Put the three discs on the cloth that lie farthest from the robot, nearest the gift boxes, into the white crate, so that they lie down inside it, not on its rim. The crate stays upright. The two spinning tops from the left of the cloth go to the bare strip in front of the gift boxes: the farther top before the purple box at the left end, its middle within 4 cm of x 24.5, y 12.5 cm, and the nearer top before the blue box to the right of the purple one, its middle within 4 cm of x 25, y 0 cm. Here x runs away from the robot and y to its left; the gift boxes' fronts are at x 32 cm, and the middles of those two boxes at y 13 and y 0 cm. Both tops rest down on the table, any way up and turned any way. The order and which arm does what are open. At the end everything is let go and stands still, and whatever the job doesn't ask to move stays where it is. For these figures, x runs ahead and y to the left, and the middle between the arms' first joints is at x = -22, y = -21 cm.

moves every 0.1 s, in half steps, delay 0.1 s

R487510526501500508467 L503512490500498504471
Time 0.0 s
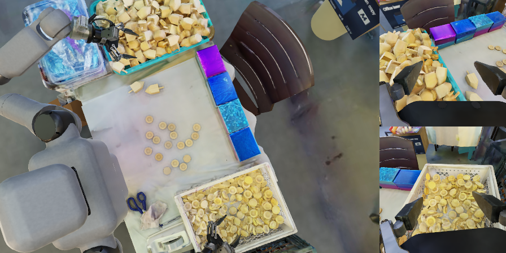C585 R543772178567559546557501418089e426723083 L456770352582556493491501400088e322740305

R474518552504498514467 L507526479501496508471
R465520571504494516475 L508532469499496510478e490458499
R475514545501496510491e540476499 L505520477499498506493e488444501
R477512545501496508500e544474501 L503522477501498508500
R470522552502498514500 L505528477501496510500
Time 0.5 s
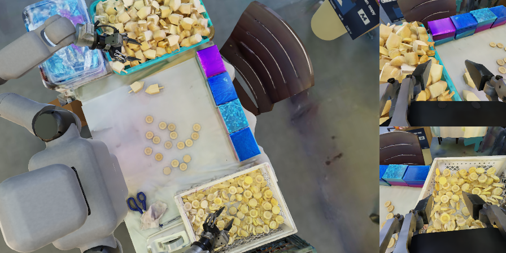C585 R538775188560564548557508418056e434721083 L457775348579561496495500400060e321734305

R462524569502494516500 L510532467499496510500e497456508
R475514545501494510500 L507520475e497444510
R477514545499496510500 L503522475501500508500
R472522554500498512500 L505526477501496508500
R464522569500492512500 L510530467499496508500e506458519
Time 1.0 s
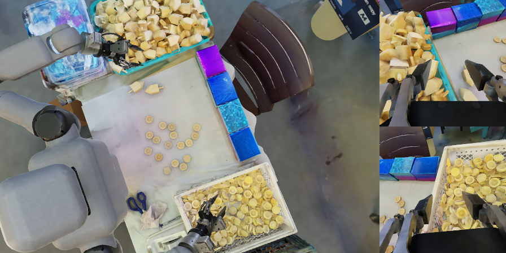C585 R531780202551570550556516419056e450720084 L459782343574567500500501400060e321726307

R473516544499494510500 L507520475499498506500e506444519
R477518543499496508500 L503524475499500508500
R472526552497496510500 L505528477499496510500
R462532563498494512500 L508532467499496510500e516472528
R477520541499496506500 L507518475e513466521
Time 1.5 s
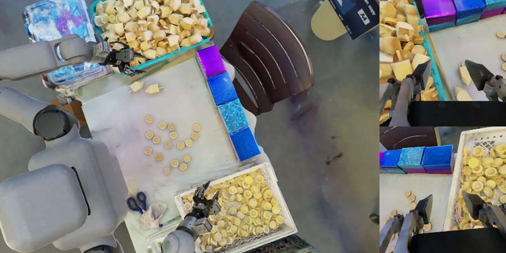C585 R525785214544575550557520421056e466719089 L461788338570571503504500400060e322720311

R477526539495496507500 L503520475499498506500
R474534548493496509500 L507526479499496508500
R467538561493494511500 L510532467497496510500
R480526537495496507500 L505520477499498506500
R480530535495496505500 L507518475499500506500e517484526
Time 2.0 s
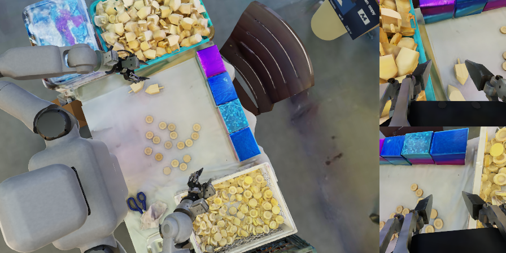C585 R518792226536580548559521422056e486720100 L462794331564576505507500400060e327716319

R477540543491498505500 L507526475499496508500e527484537
R467548555489494507500e589496584 L508530469499496510500
R478530537493494505500e555490556 L505520477499498506500
R484530530490496503500 L505520477499498506500
R481540541488498503500 L505528479499496508500
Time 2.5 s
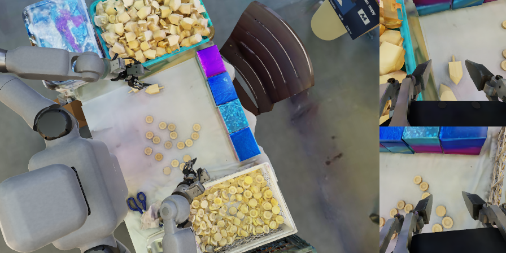C585 R513800235532584544560518422056e500720114 L464800327559580507511500401060e332716326

R472550552487496506500 L508532469497498508500
R480534533490496503500 L506520481
R482534532490498501500e539496574 L504522483499498506500
R479544539486498502500e546496597 L504532485499494508500
R475546545484496502500 L505534479499496508500
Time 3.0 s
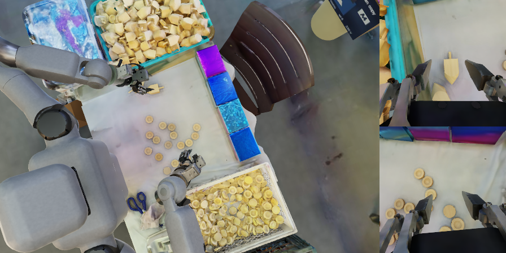C585 R507811246528590534561511422056e513722134 L465807323553584508515500401060e340717335

R486530532490498501500 L502524486499498506500
R489530526492498501500 L501520492499498504500
R490532519490500501500e516490563 L500522498499496504500
R490530517490500501500e514484563 L500522498499498506500
R498522516492498499500 L500518498
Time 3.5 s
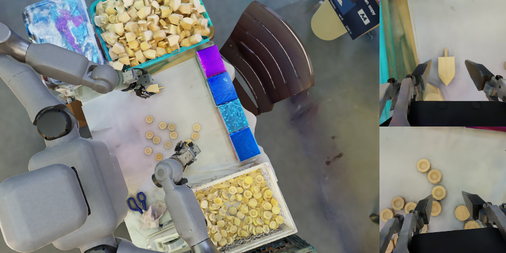C585 R504819252527593527562504422056e519722152 L466813320549587509517500402060e348718341

R498518512 L498514500498498502500
R497516508496500500500 L498514498
R497514506e504486530 L498510500500498504500
R497512506496500500500e504480530 L498510498
R503508506 L500506500e502510502
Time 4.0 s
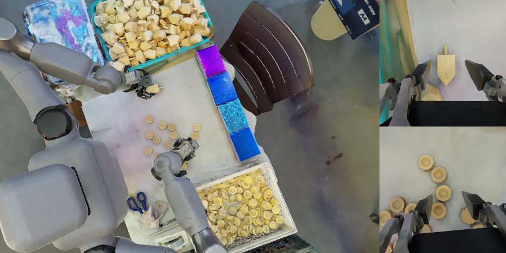C585 R503822255527593524563502422056e521721160 L466815320547588509519500402060e351718343

R501508506496500500500 L500508500e500510500
R500510504 L500506502498498502500
R500508504 L500506502
R498506502e501494512
Re501492510
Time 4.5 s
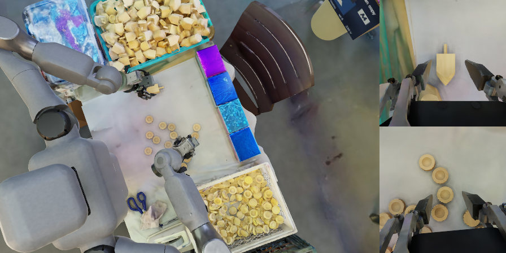C585 R503824256526594522562501422056e521720163 L466817320546589508519500402060e352720344

hold
hold
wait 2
R500508500 L500514502
R500516502 L500526502
R498518502 L494532499
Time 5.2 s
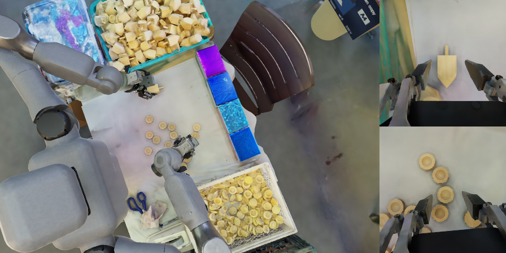C585 R503825256527594522562501422056e521719165 L466819321546588509519500402060e353719345

R496516500 L494526499
R498514500 L494522499
R498512500e501496512 L496518499
R498510498e501494512 L496516499
R500506498 L498512498
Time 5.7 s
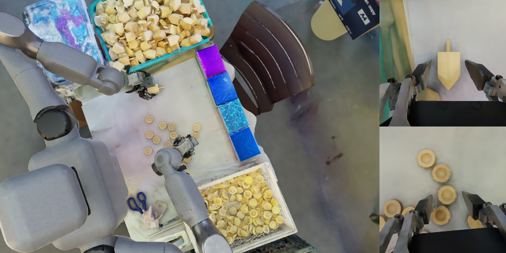C585 R502828256526594522562501422056e521720166 L466824321546588509519500402060e355719346

R502506500 L496512499
R500506502 L496512499
R500506502 L496512499
R498506500 L498508498
R498504498 L498504496e496508499
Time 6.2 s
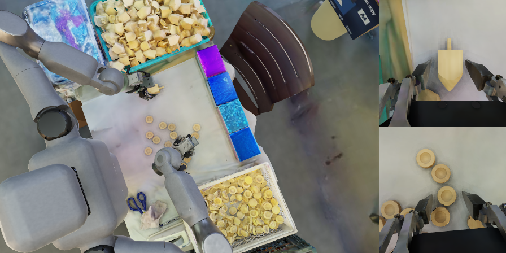C585 R503829257526594522562501422056e521720167 L466826321546588509519500402060e357719347

L498502496e496508497
hold
hold
hold
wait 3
R500500500498500500460 L500500500500500500460
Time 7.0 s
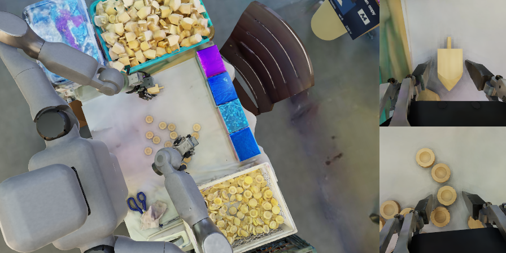C585 R503829256526594522562501422056e521720167 L465826321546589509519500402060e356720347

R500500500498500500460 L500500500500500500460
R500500502500500498460 L500500500500500500460
R502498502500500498467 L500500500500500500465
R500500500500500500467 L500500500500500500465
R500500498500500500467 L500500500500500500465
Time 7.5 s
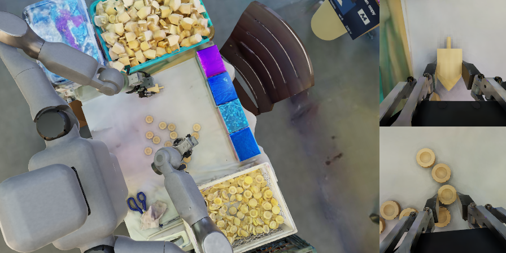C585 R503829257527594522562500422034e521718166 L465826321546589509519500402036e355720346

R512456482 L500472500
R522414465 L502446500
R538408463 L516440502
R539430461 L521452507501496496490
R537444457 L521458509502494498490
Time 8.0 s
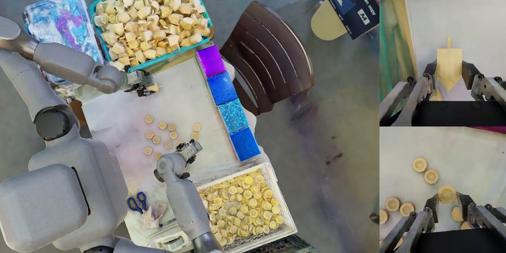C585 R507817250526594521563500422034e520712156 L466818321545589509520499402036e352721344

R527460472e487490443 L515470506
R527460472e483494444 L527480509502498498490
R530456464 L534488514500494498490
R537448457 L543486521502494498490
R529460472 L529490519e532492518
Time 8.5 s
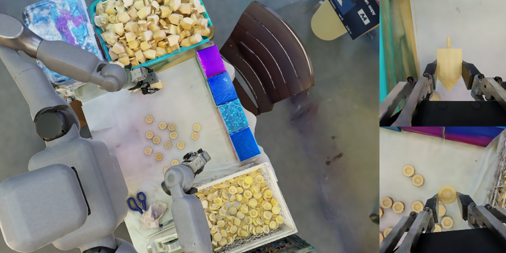C585 R514807240526594521563500422034e515707141 L471813323545589510524499403036e356722347

R529462470 L530494516502496498490
R532458462 L534500516500492500490
R541450455 L541500521502492500490
R529462470 L531498518
R530466468 L530496516500496500490
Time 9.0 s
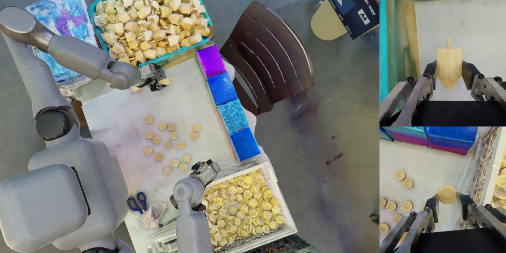C585 R522796230527594521562500422034e507704126 L479813327544589513529500404036e367721352

R535466457 L536496518500494500490
R544460448 L545494523502492498490
R534470466 L530498516502494498490
R536478463 L530498516502496498490
R540482453e463488460 L534498518500494500490
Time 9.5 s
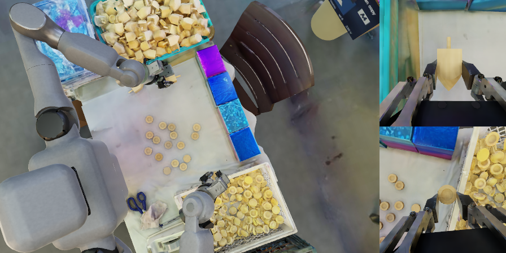C585 R529790220526594521563500423034e499701115 L487813330544589515533500406036e376720355

R553480441e450438468 L543496521500492500490
R539486455 L532494518502494498490
R542498450 L530500516502494498490
R540514449e468436498 L534506516500494500490
R548520434e468438500 L541510519500494500490
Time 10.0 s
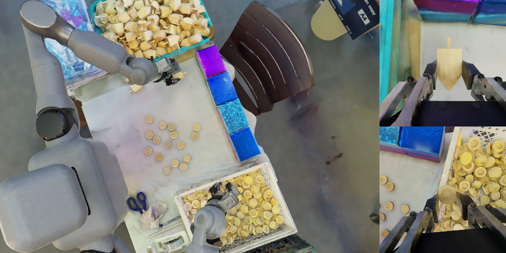C585 R538790209526594523564502423034e491693110 L495813333543589517538500407036e384720357

R536512451 L526506517
R526530468 L520516512502494500490
R520552479e510492513 L519528510500492500490
R513568476e515488520 L519534510500494500490
R509550477 L511526509
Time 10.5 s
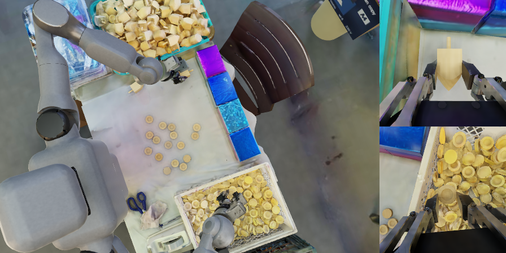C585 R545800201527594523563500422034e489686111 L502818336543588520543500410036e392721358

R506542485 L506524503
R505540493e518482530 L502524502e518496502
R501538494e519474536 L500524502e516494502
R503530490 L502516502500498502490
R505522495 L504510501
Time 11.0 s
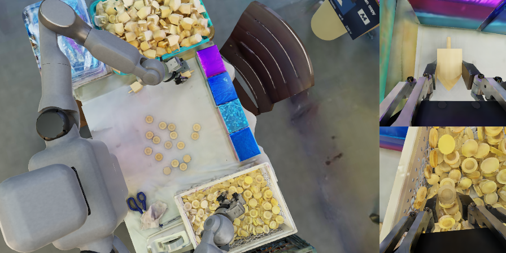C585 R545809199527594522563500422034e493684117 L502823337542589520543500410036e396720358

R502520498 L502510502
R504516498e511480527 L500512502
R504512498e510474529 L500510500
R505508493 L500508500
R505508495 L500508500
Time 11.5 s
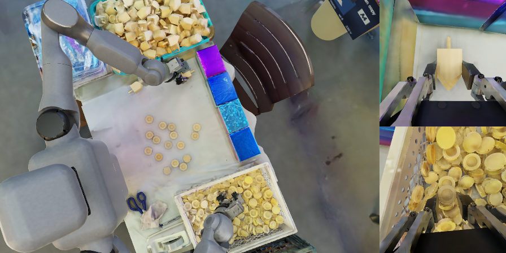C585 R545813199527594522563500422034e495682121 L503825337542589520544500410036e397721358

R504508500 L502508500
R504510498e506490517 L502506500
R504506498e506488517 L500504500
R503500496
R506496499
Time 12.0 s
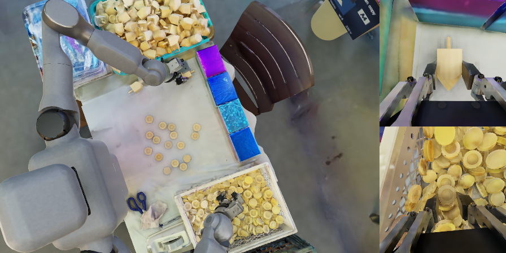C585 R545815198526594522563500422034e496681123 L503826337542589520544500410036e398721358

R506496501
R504496501
R504496501
R504496500
R504496500
R504498501
R504498501
R504498500
R504498500
R504498500
R504498500
R504498500
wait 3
R500498502500500500523 L502500500500500498524
R500498502500500500523 L502500500500500500524
R500498500500500500520 L498502500500500500521
R500498500500500500508 L498500500500500500508
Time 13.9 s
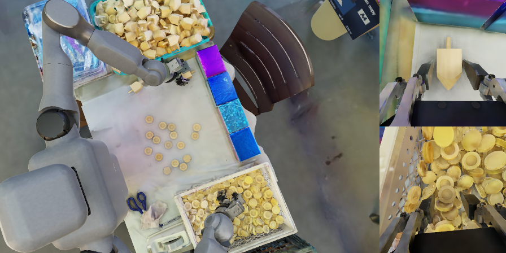C585 R546815198527594522562500422054e496680123 L503826337542588520544500410057e397721358

hold
hold
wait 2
R499456504500498500500 L496468500
R495410509500496500500 L496436500
R495402525501492496500 L494430497
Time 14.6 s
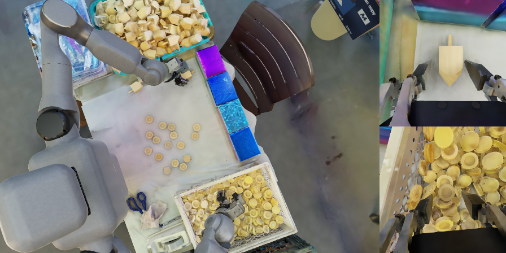C585 R545810198526594521563500422055e494678123 L501823337541589520544500410058e395721358

R490420532503488496500e463446511 L481448490
R482434532502488498500e468442522 L470462488
R479452539500488498500 L464474484
R471472556502486498500 L458486483
R464482563502486498500e502460552 L451496482
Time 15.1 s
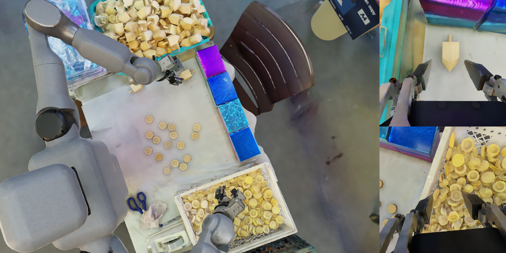C585 R542793207526593525570500428055e487667125 L495812335542588520544500410058e385719357

R462496565502488498500e510462565 L447500482500498504500
R461510561500488498500 L447500482501496508500
R459518562500486500500 L449500482501498510500
R470514538498490500500 L470498490501500506500
R472518536500492500500 L470498490501498506500
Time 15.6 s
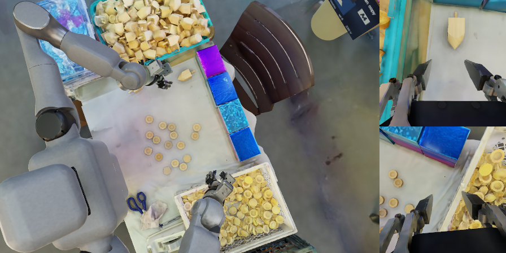C585 R533792222524593529577500436055e490661137 L482812331537590522546503411058e377720355

R468526550502490500500 L458500489503494510500
R459534560500488500500e532506561 L452500484503494512500
R472524536498492500500e519502542 L472498487501498508500
R472526534500490500500 L472498489501498506500
R471534544502490500500 L459498491503494510500
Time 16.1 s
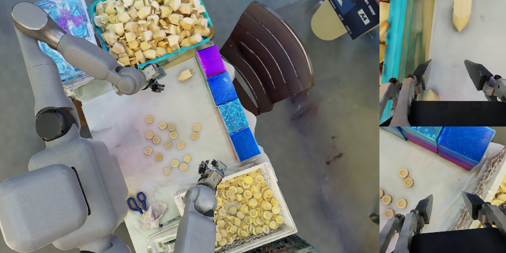C585 R527797233523592532581500442055e496662148 L473812329529593525549508413058e376720355

R462542553500488502500 L450498484501494512500
R474528533500492502500 L472500487501498506500
R478528535500492500500 L472500489501496506500
R475536545502490498500 L456500489501494510500
R467544555502488500500 L450500484501494512500
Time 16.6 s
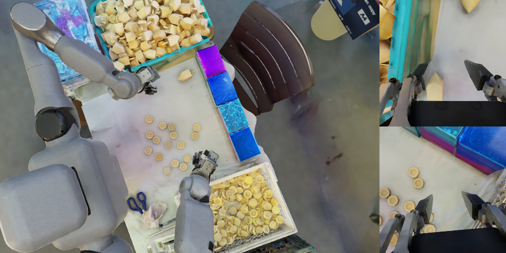C585 R520805245520591535586500450055e502667159 L461812326519594527552514416058e375720355

R478528531500492500500 L470500490501496508500
R480528533500492500500e524532527 L470500490501498508500
R475536545502490500500e531544534 L456502489501494510500
R468542550502490500500 L454502486499494510500
R478528533500494500500 L468502490499496508500
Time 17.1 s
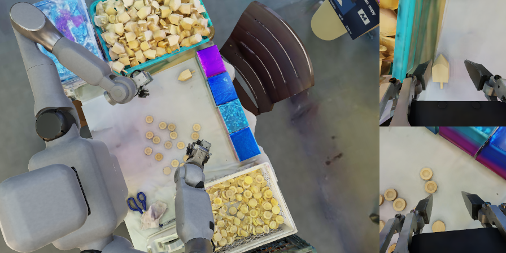C585 R514814255518591537590500457055e509674168 L451812323509595528555519419058e375720354

R483526526500494500500e522538513 L477508495501496506500
R489528524502494500500e523544507 L479512497501496506500
R485530522502494502500 L479514497501498506500
R490524517 L484512498501498506500
R492520515500496500500e514532502 L486510498
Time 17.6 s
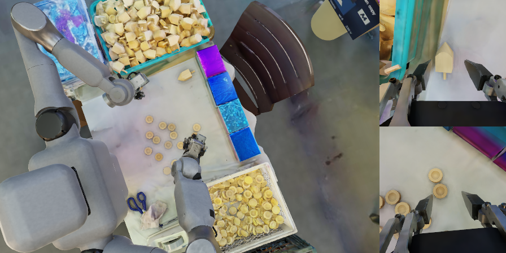C585 R511820261516591539592500461055e513682173 L446815322504596529556522420058e375720355

R496516513e515534494 L490506499500498504500
R495512511 L490506499
R495510509 L492506501
R497510506500498500500 L492506501500498502500
R497510508e509524491 L494504499
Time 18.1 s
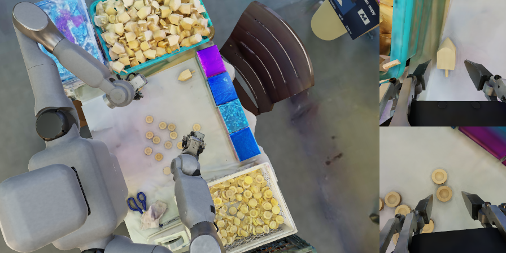C585 R510822263516591539593500463055e515687173 L444816322501596529557523421058e376720355

R497510508502498500500e511528489 L494504499
R495508507 L494504499500498502500
R496504502 L496504499e508492503
hold
hold
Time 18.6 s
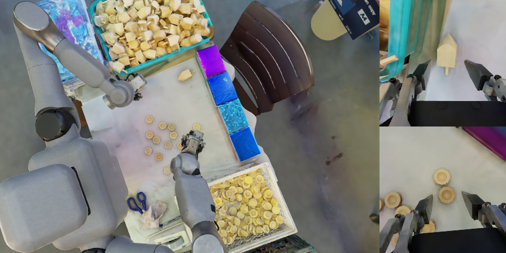C585 R510824264515591539593500464055e516690173 L443817322500596529557524422058e376720355

hold
hold
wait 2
R500510500 L499514504
R500516500 L499526508
R500520498 L495530509
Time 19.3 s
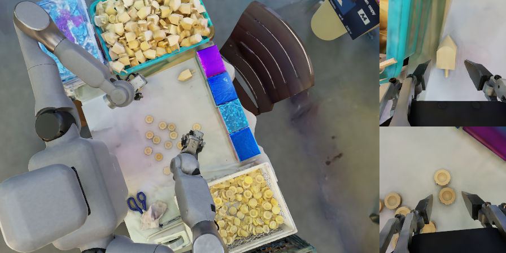C585 R510825264516590540593500464055e517691173 L444819322501596529557523422058e377720355

R502516498e509524493 L495526507
R502514498e509526489 L495520505
R500510500 L494516503
R500508500 L496512502
R500506500 L496512502
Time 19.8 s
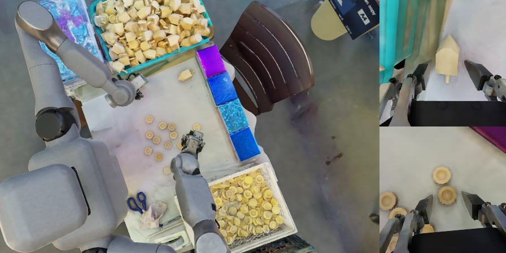C585 R510828264516590540593500464055e518696172 L443824324500596529558524422058e378720355

R500506500 L499512504
R500508500e505518491 L498512502
R500508500e505520489 L498510502
R500504500 L496506502
R500500500 L496504502
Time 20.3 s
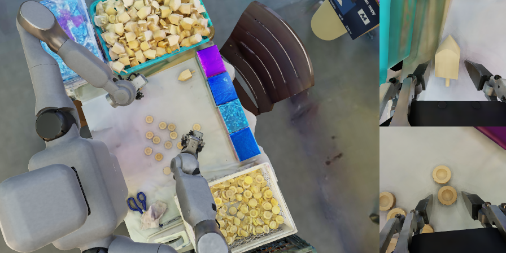C585 R510829264516590540593500464055e519698171 L443826324500596529558524422058e379720356

L498502500
hold
hold
R500502498498500500460 L498500500500500502460
R500502498498500500460 L498500500500500502460
R502500500500500500460 L500500502500502500460
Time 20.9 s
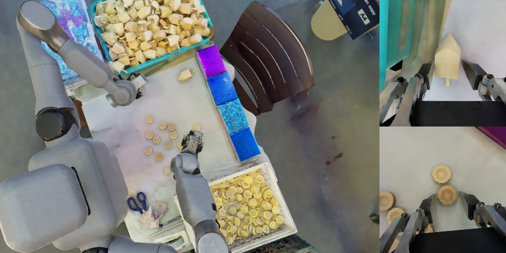C585 R510829264516591539593500464034e519698171 L443826324500596529557524422042e379720356

R502500500500500500467 L500500500500500500460
R500500500500500500467 L498500500500500500460
R500500500500500500467 L500500500500500500460
R510460485502500500490 L505464493
R520420469 L512430486
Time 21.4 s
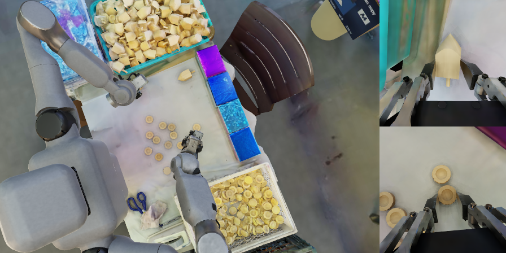C585 R510827263515591539593500464034e518696167 L442824324498596528557525422042e379720356

R533416460508500497490 L538432483497504492490
R535434459511500495490 L550454484493508489490
R534452449510500497490 L549464486489506489490
R519472471 L532476494493502493490
R522472469504502498490 L538488499495502493490
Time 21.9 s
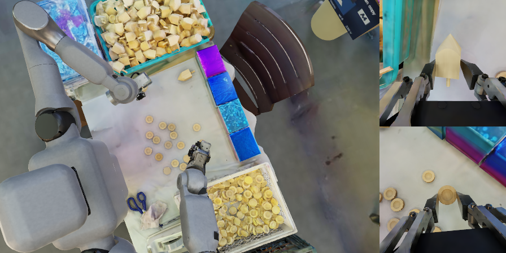C585 R518813254517587545593500464034e513688150 L450813319504597523555517418042e378719355

R525462461506500497490 L551496490493506493490
R536454451508500497490e464496408 L561496490493506493490
R522472469e476502440 L538498495496504497490
R522472469504502500490 L538498497496502497490
R525462461504500500490 L551498490493504495490
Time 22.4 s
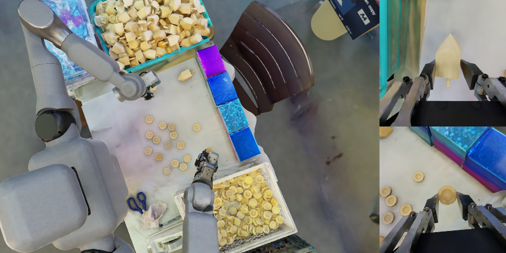C585 R524804245519585549594500465034e506686134 L461813316509598516553509416042e385717357

R538454453506502497490 L561496490495506495490
R523470471 L538496495e533478504
R522474469 L538498495498504498490e538474501
R527468458e463482462 L547500492498504498490
R542460450504502500490e454480455 L560498493500504496490
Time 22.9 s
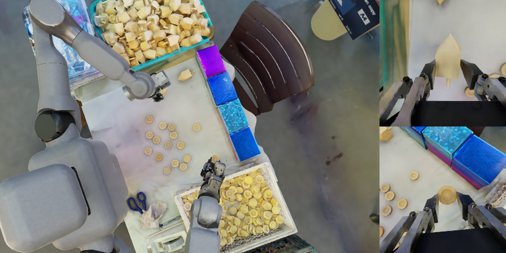C585 R531796236519584552594501465034e498685122 L474813314512599512549504413042e396713358

R532472468 L536498496
R534478464 L535498494500504500490
R536476453498500500490 L547500488500506502490
R551470443e465480478 L561498490502506500490
R532480466e478470499 L538500495
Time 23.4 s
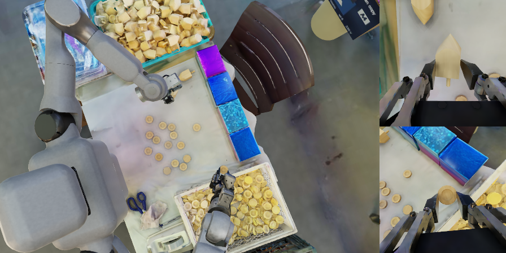C585 R539790225519583552594501465034e490682114 L485813311513598511545504411042e409709357

R535488461496502499490 L537500493504502501490
R536492449 L547500488506504503490
R553490439496502500490 L561496488506506501490
R533494462e489476509 L538498497
R532510464496502500490e501470522 L538500497506502501490
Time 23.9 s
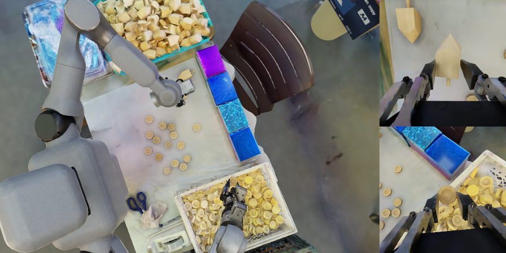C585 R547788215518585550593501464034e486679113 L495812309512598514543508410042e424707354

R532528452492500501490 L549500490509504505490
R543534444490502501490 L561498486511506505490
R529550460490502503490 L556510495513506504490
R519564473490500503490 L550524498513506504490
R510570481491500505490e539506537 L544528499511504505490
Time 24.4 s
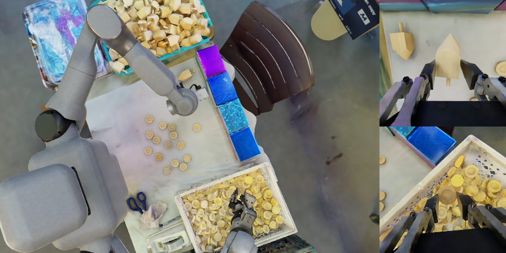C585 R555798205517588544593500464034e490677118 L509815306509597523537518409042e440706347

R507546489494500503490e526500531 L526520501506502503490
R505538491 L511522507
R503538494496500502490 L501528510504502501490
R501538494 L499530506
R502528498 L498524502
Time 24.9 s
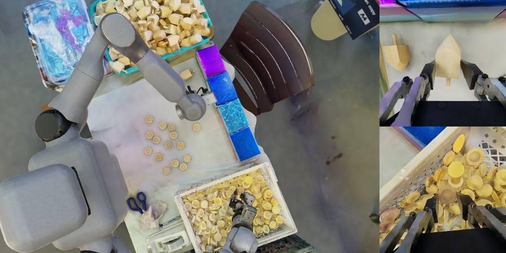C585 R556807203516590541593500464034e495679123 L512820307508596527535522409042e448708343

R500522498 L500518504
R500518500 L500514504
R502516500 L500512502
R502512500498500500490 L500510502502500502490
R502512500 L500510502
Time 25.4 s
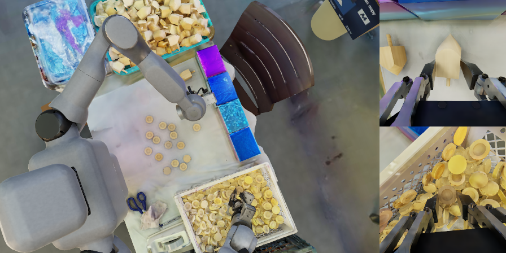C585 R556812203515590541593500464034e498681125 L513824307508596527535523409042e449710343

R502510500 L498510502
R502512498 L499510504
R502508500 L500508502
R500504500 L500504502
hold
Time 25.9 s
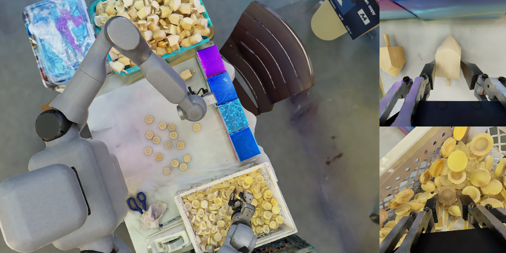C585 R556815202515590540593500464034e499682125 L513826308507596528535524409042e450711342

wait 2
R500500502498500500523 L500502500500500500516
R500500502498500500523 L498502500500500500516
R500500500500500500520 L500500500500500500514
R500500498500500500508 L500500500500500500506
hold
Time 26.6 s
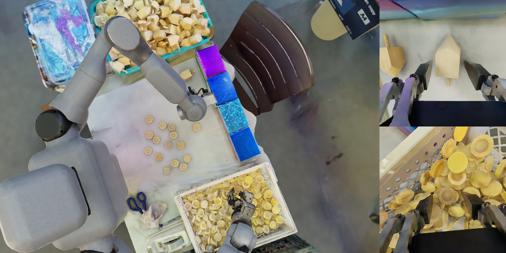C585 R556814203515591539593500464055e499681126 L513826308507596528535524409056e449711342

hold
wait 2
R498458502 L498462500
R497412506 L498424500
R492390529 L500404514498504486500
R481394541 L491410525495506476500
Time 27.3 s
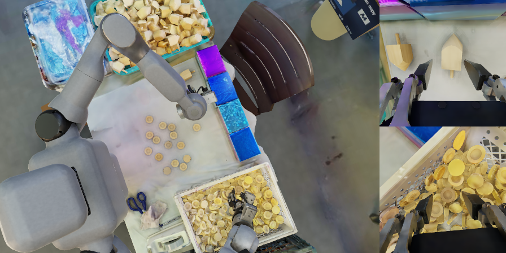C585 R555802204515591539593500463055e495676125 L512814309510596528535522409056e443707345

R467428555 L472436534493504479500
R466458563 L470454536494504481500
R459478562e500460546 L470466536494504483500
R460488564e503458556 L468470538494502483500e392500526
R461500561 L467470540494502483500e388506520
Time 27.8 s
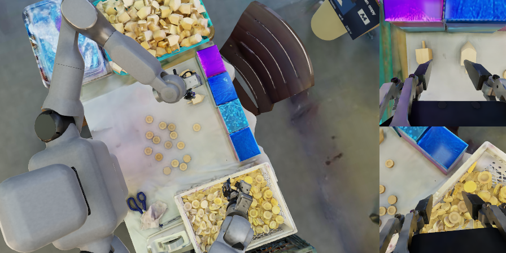C585 R548791217516590540593500463055e491668129 L507803319527594523536512408056e418705354

R457506560 L467470542494502485500
R453512562 L469470540494502485500
R454516564e517486558 L469470542496500482500
R454520564e518486564 L469470540494500483500
R455526558 L482482520495500491500
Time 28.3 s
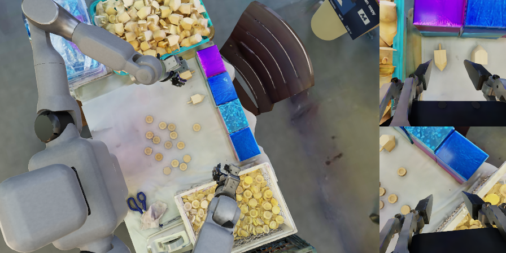C585 R539793232516590540593500463055e495664141 L499796331541590518536502407056e391711357

R455530558 L497492504
R455532558 L502496498
R457534558
R457538556
R456540554
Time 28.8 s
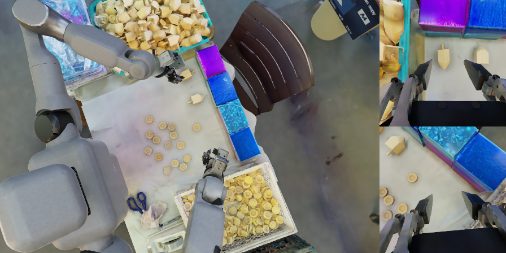C585 R530800247516590539593499463055e501666155 L497795333543589517536500407056e383714356

R456542554
R459542556
R463540555e532542544 Le502488500
R463540555e533550540 Le502486500
R461542555
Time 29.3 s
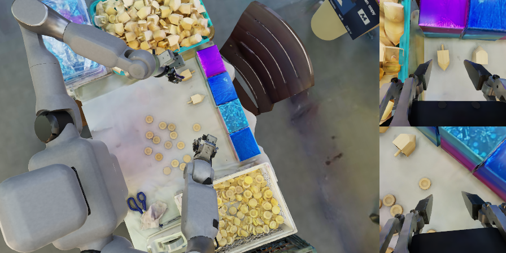C585 R520810261516591539593499463055e508674169 L497794333544588517536500407056e383713356

R462538551
R476526533e522542517
R485524524e525548503
R487526524
R487526522
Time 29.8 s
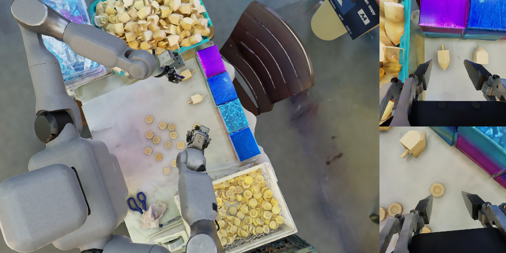C585 R515817269516591539593499464055e513683176 L497794333543589517536500407056e383712356

R488522520
R492518515e518542496
R494514513e518544486
R493512511
R495508509 Le502486500
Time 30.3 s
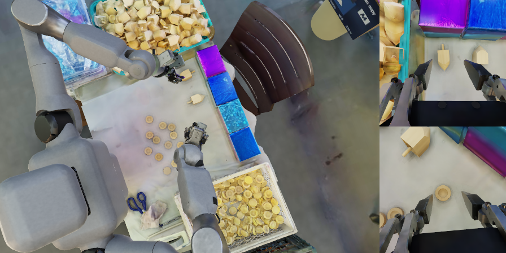C585 R513822273515591539593500464055e516691177 L497794333543589517536500407056e383712356

R497508508 Le502486500
R495508509e511530491
R497508508e512536486
R495506507
R499502504
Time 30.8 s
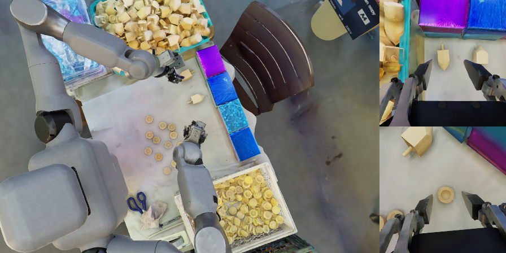C585 R512824274515591539593500464055e518696177 L497794333543589517536500407056e383710356

hold
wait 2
R500510500
R500516500
R500518500
R500518500e509530491
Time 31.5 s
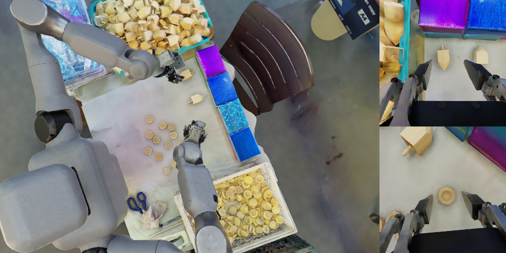C585 R512826274515591539593500464055e518699177 L497794333543589517536500407056e383710356

R498516500e508534487
R496516500
R498514500
R500508500
R500504500e503514492
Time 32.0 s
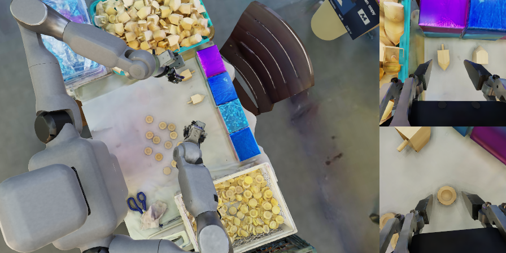C585 R512829274515591539593500464055e520703176 L497794333543589517536500407056e383710356

Re503512492
hold
hold
hold
hold
R500500500500500500460
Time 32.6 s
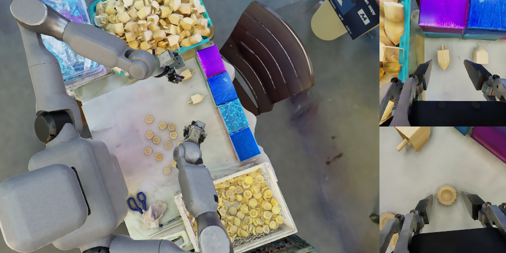C585 R512829274515591539593500464055e520705175 L497794333543589517536500407056e383710356

R500500500500500500460
R500500500500500500460
R500500500500500500466
R500500500500500500466
R500500500500500500466
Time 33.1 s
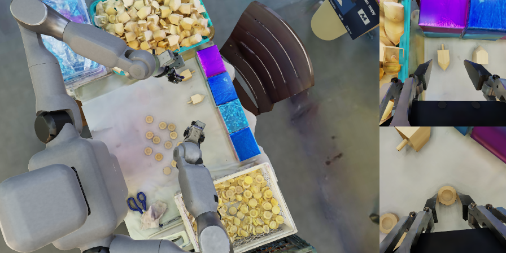C585 R512829274515591539593500464034e520703173 L497794333543589517536500407056e383710356

R508460481502500498490
R517418462501500494490
R533408441506500485490
R539420429509498477490
R539436412509498477490
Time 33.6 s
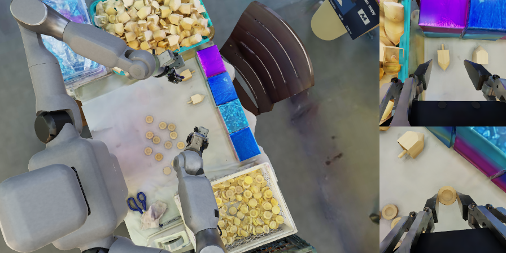C585 R518816266522588542593493464034e517696162 L497794333543589517536500407056e383710356

R537436413507498479490
R537436411506500481490
R537436413506498483490e444484372
R533448423505498489490e443494386
R528458436503502494490
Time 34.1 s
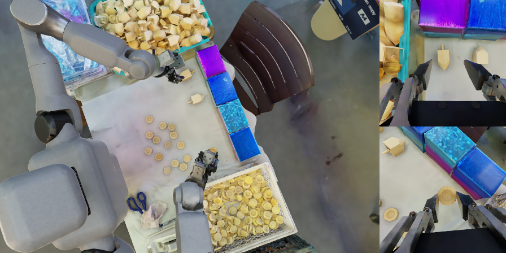C585 R529800244537580548591478466034e507689134 L497794333543589517536500407056e383710356

R527460442503502496490
R516474464
R519478461
R522476451e451488450
R533470439502500498490e440490443
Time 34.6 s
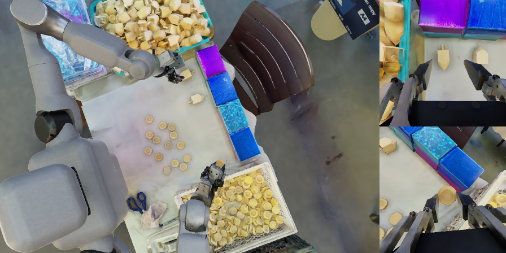C585 R535792231538578549591477465034e495689115 L497794333543589517536500407056e383710356

R525478459
R525484457500504502490
R528486446
R540482435498502502490e451494464
R527488458e470474490
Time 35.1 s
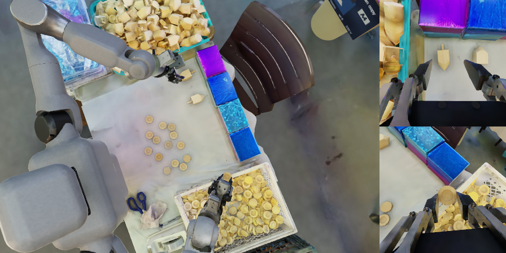C585 R541789217537579548591478466034e484689105 L497794333543589517536500407056e383710356

R531490456499504504490
R530494446497502508490
R542494432497504508490e470482490
R529494458e483466506
R529508456497502506490
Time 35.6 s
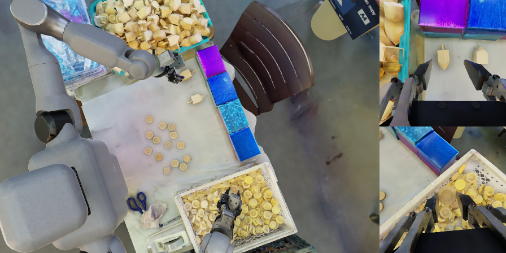C585 R549788205534582546592482464034e478686103 L497794333543589517536500407056e383710356

R524524449496500513490
R538528435496504513490
R523518461497504506490e509470523
R513536476495502509490e527468537
R507558479494500515490
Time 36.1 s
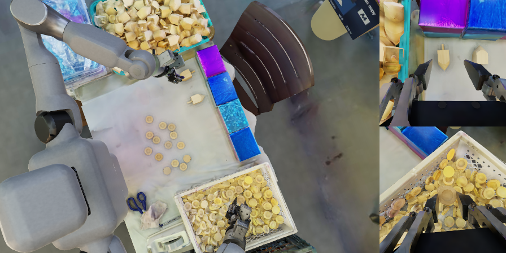C585 R554793196527586544593489464034e479682106 L497794333543589517536500407056e383710356

R509568477494502517490
R506548485495500511490
R503538494497500506490
R502536498
R498536498499500504490
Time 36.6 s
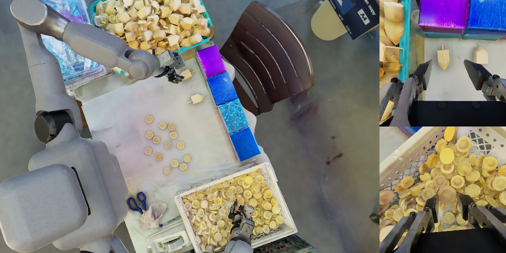C585 R555806192519590540593497463034e488681113 L497794333543589517536500407056e383710356

R498530498e521502520
R500522500500498504490
R500520498
R500518498
R500514502498500502490
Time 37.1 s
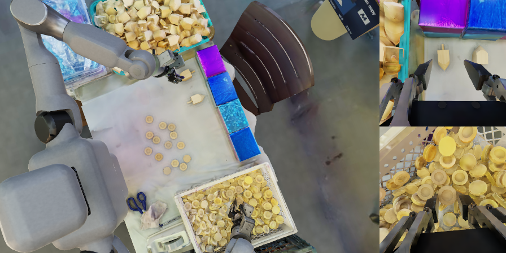C585 R555812192516590540593499464035e492683116 L497794333543589517536500407056e383710356

R500514502
R500512500
R498510500
R500504502
hold
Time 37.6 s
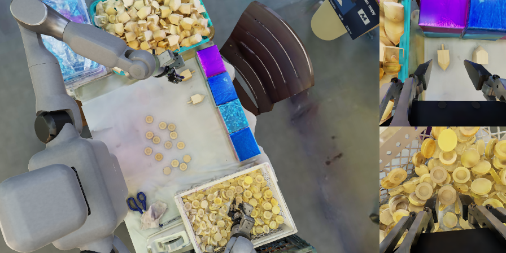C585 R555815191515591539593500464035e493684117 L497794333543589517536500407056e383710356

hold
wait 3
R500500500500500500523
R500500500500500500523
R500500500500500500520
R500500500500500502508
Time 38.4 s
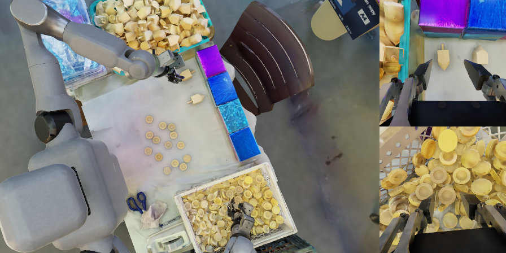C585 R555814192516591539593500464055e494684117 L497794333543589517536500407056e383710356

hold
hold
hold
hold
R498462500
R500424498
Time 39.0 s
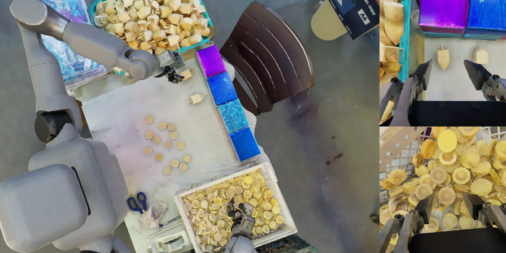C585 R555813191514591539593501464056e491682116 L497794333543589517536500407056e383710356

R498400498505500495500
R491400493511500493500
R478406483513500494500
R471410475511500495500
R480446486507502495500
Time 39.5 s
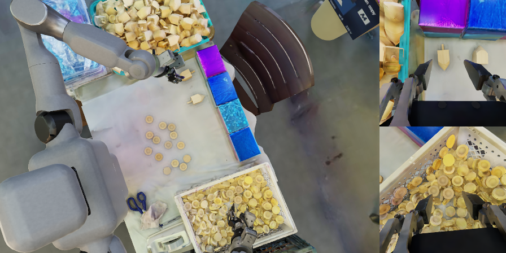C585 R551790188517588545593500464056e478678108 L497794333543589517536500407056e383710356

R494480499e479490495
R496498500e499490506
hold
hold
hold
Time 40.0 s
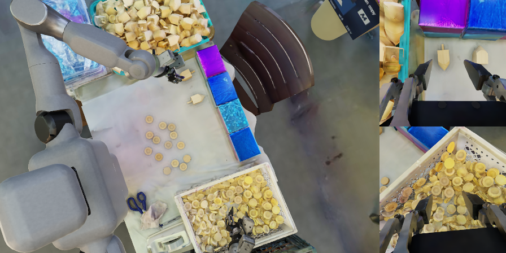C585 R550787187519586547593500463056e473677105 L497794333543589517536500407056e383710356

hold
hold
hold
hold
hold
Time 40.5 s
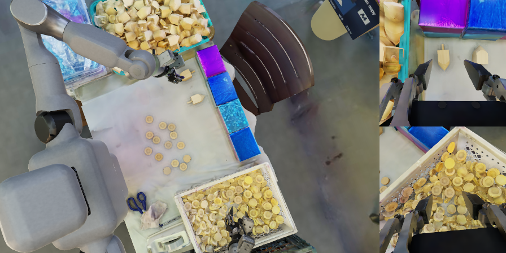C585 R550787188518586547593500464056e473677105 L497794333543589517536500407056e383710356

hold
hold
hold
hold
hold
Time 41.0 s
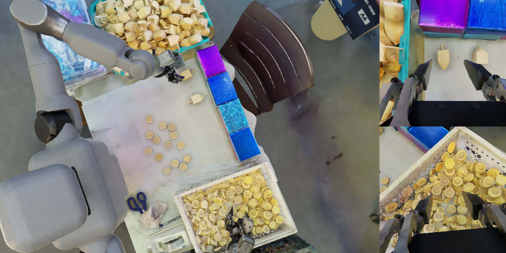C585 R550787188519586547593500464056e473677105 L497794333543589517536500407056e383710356

done
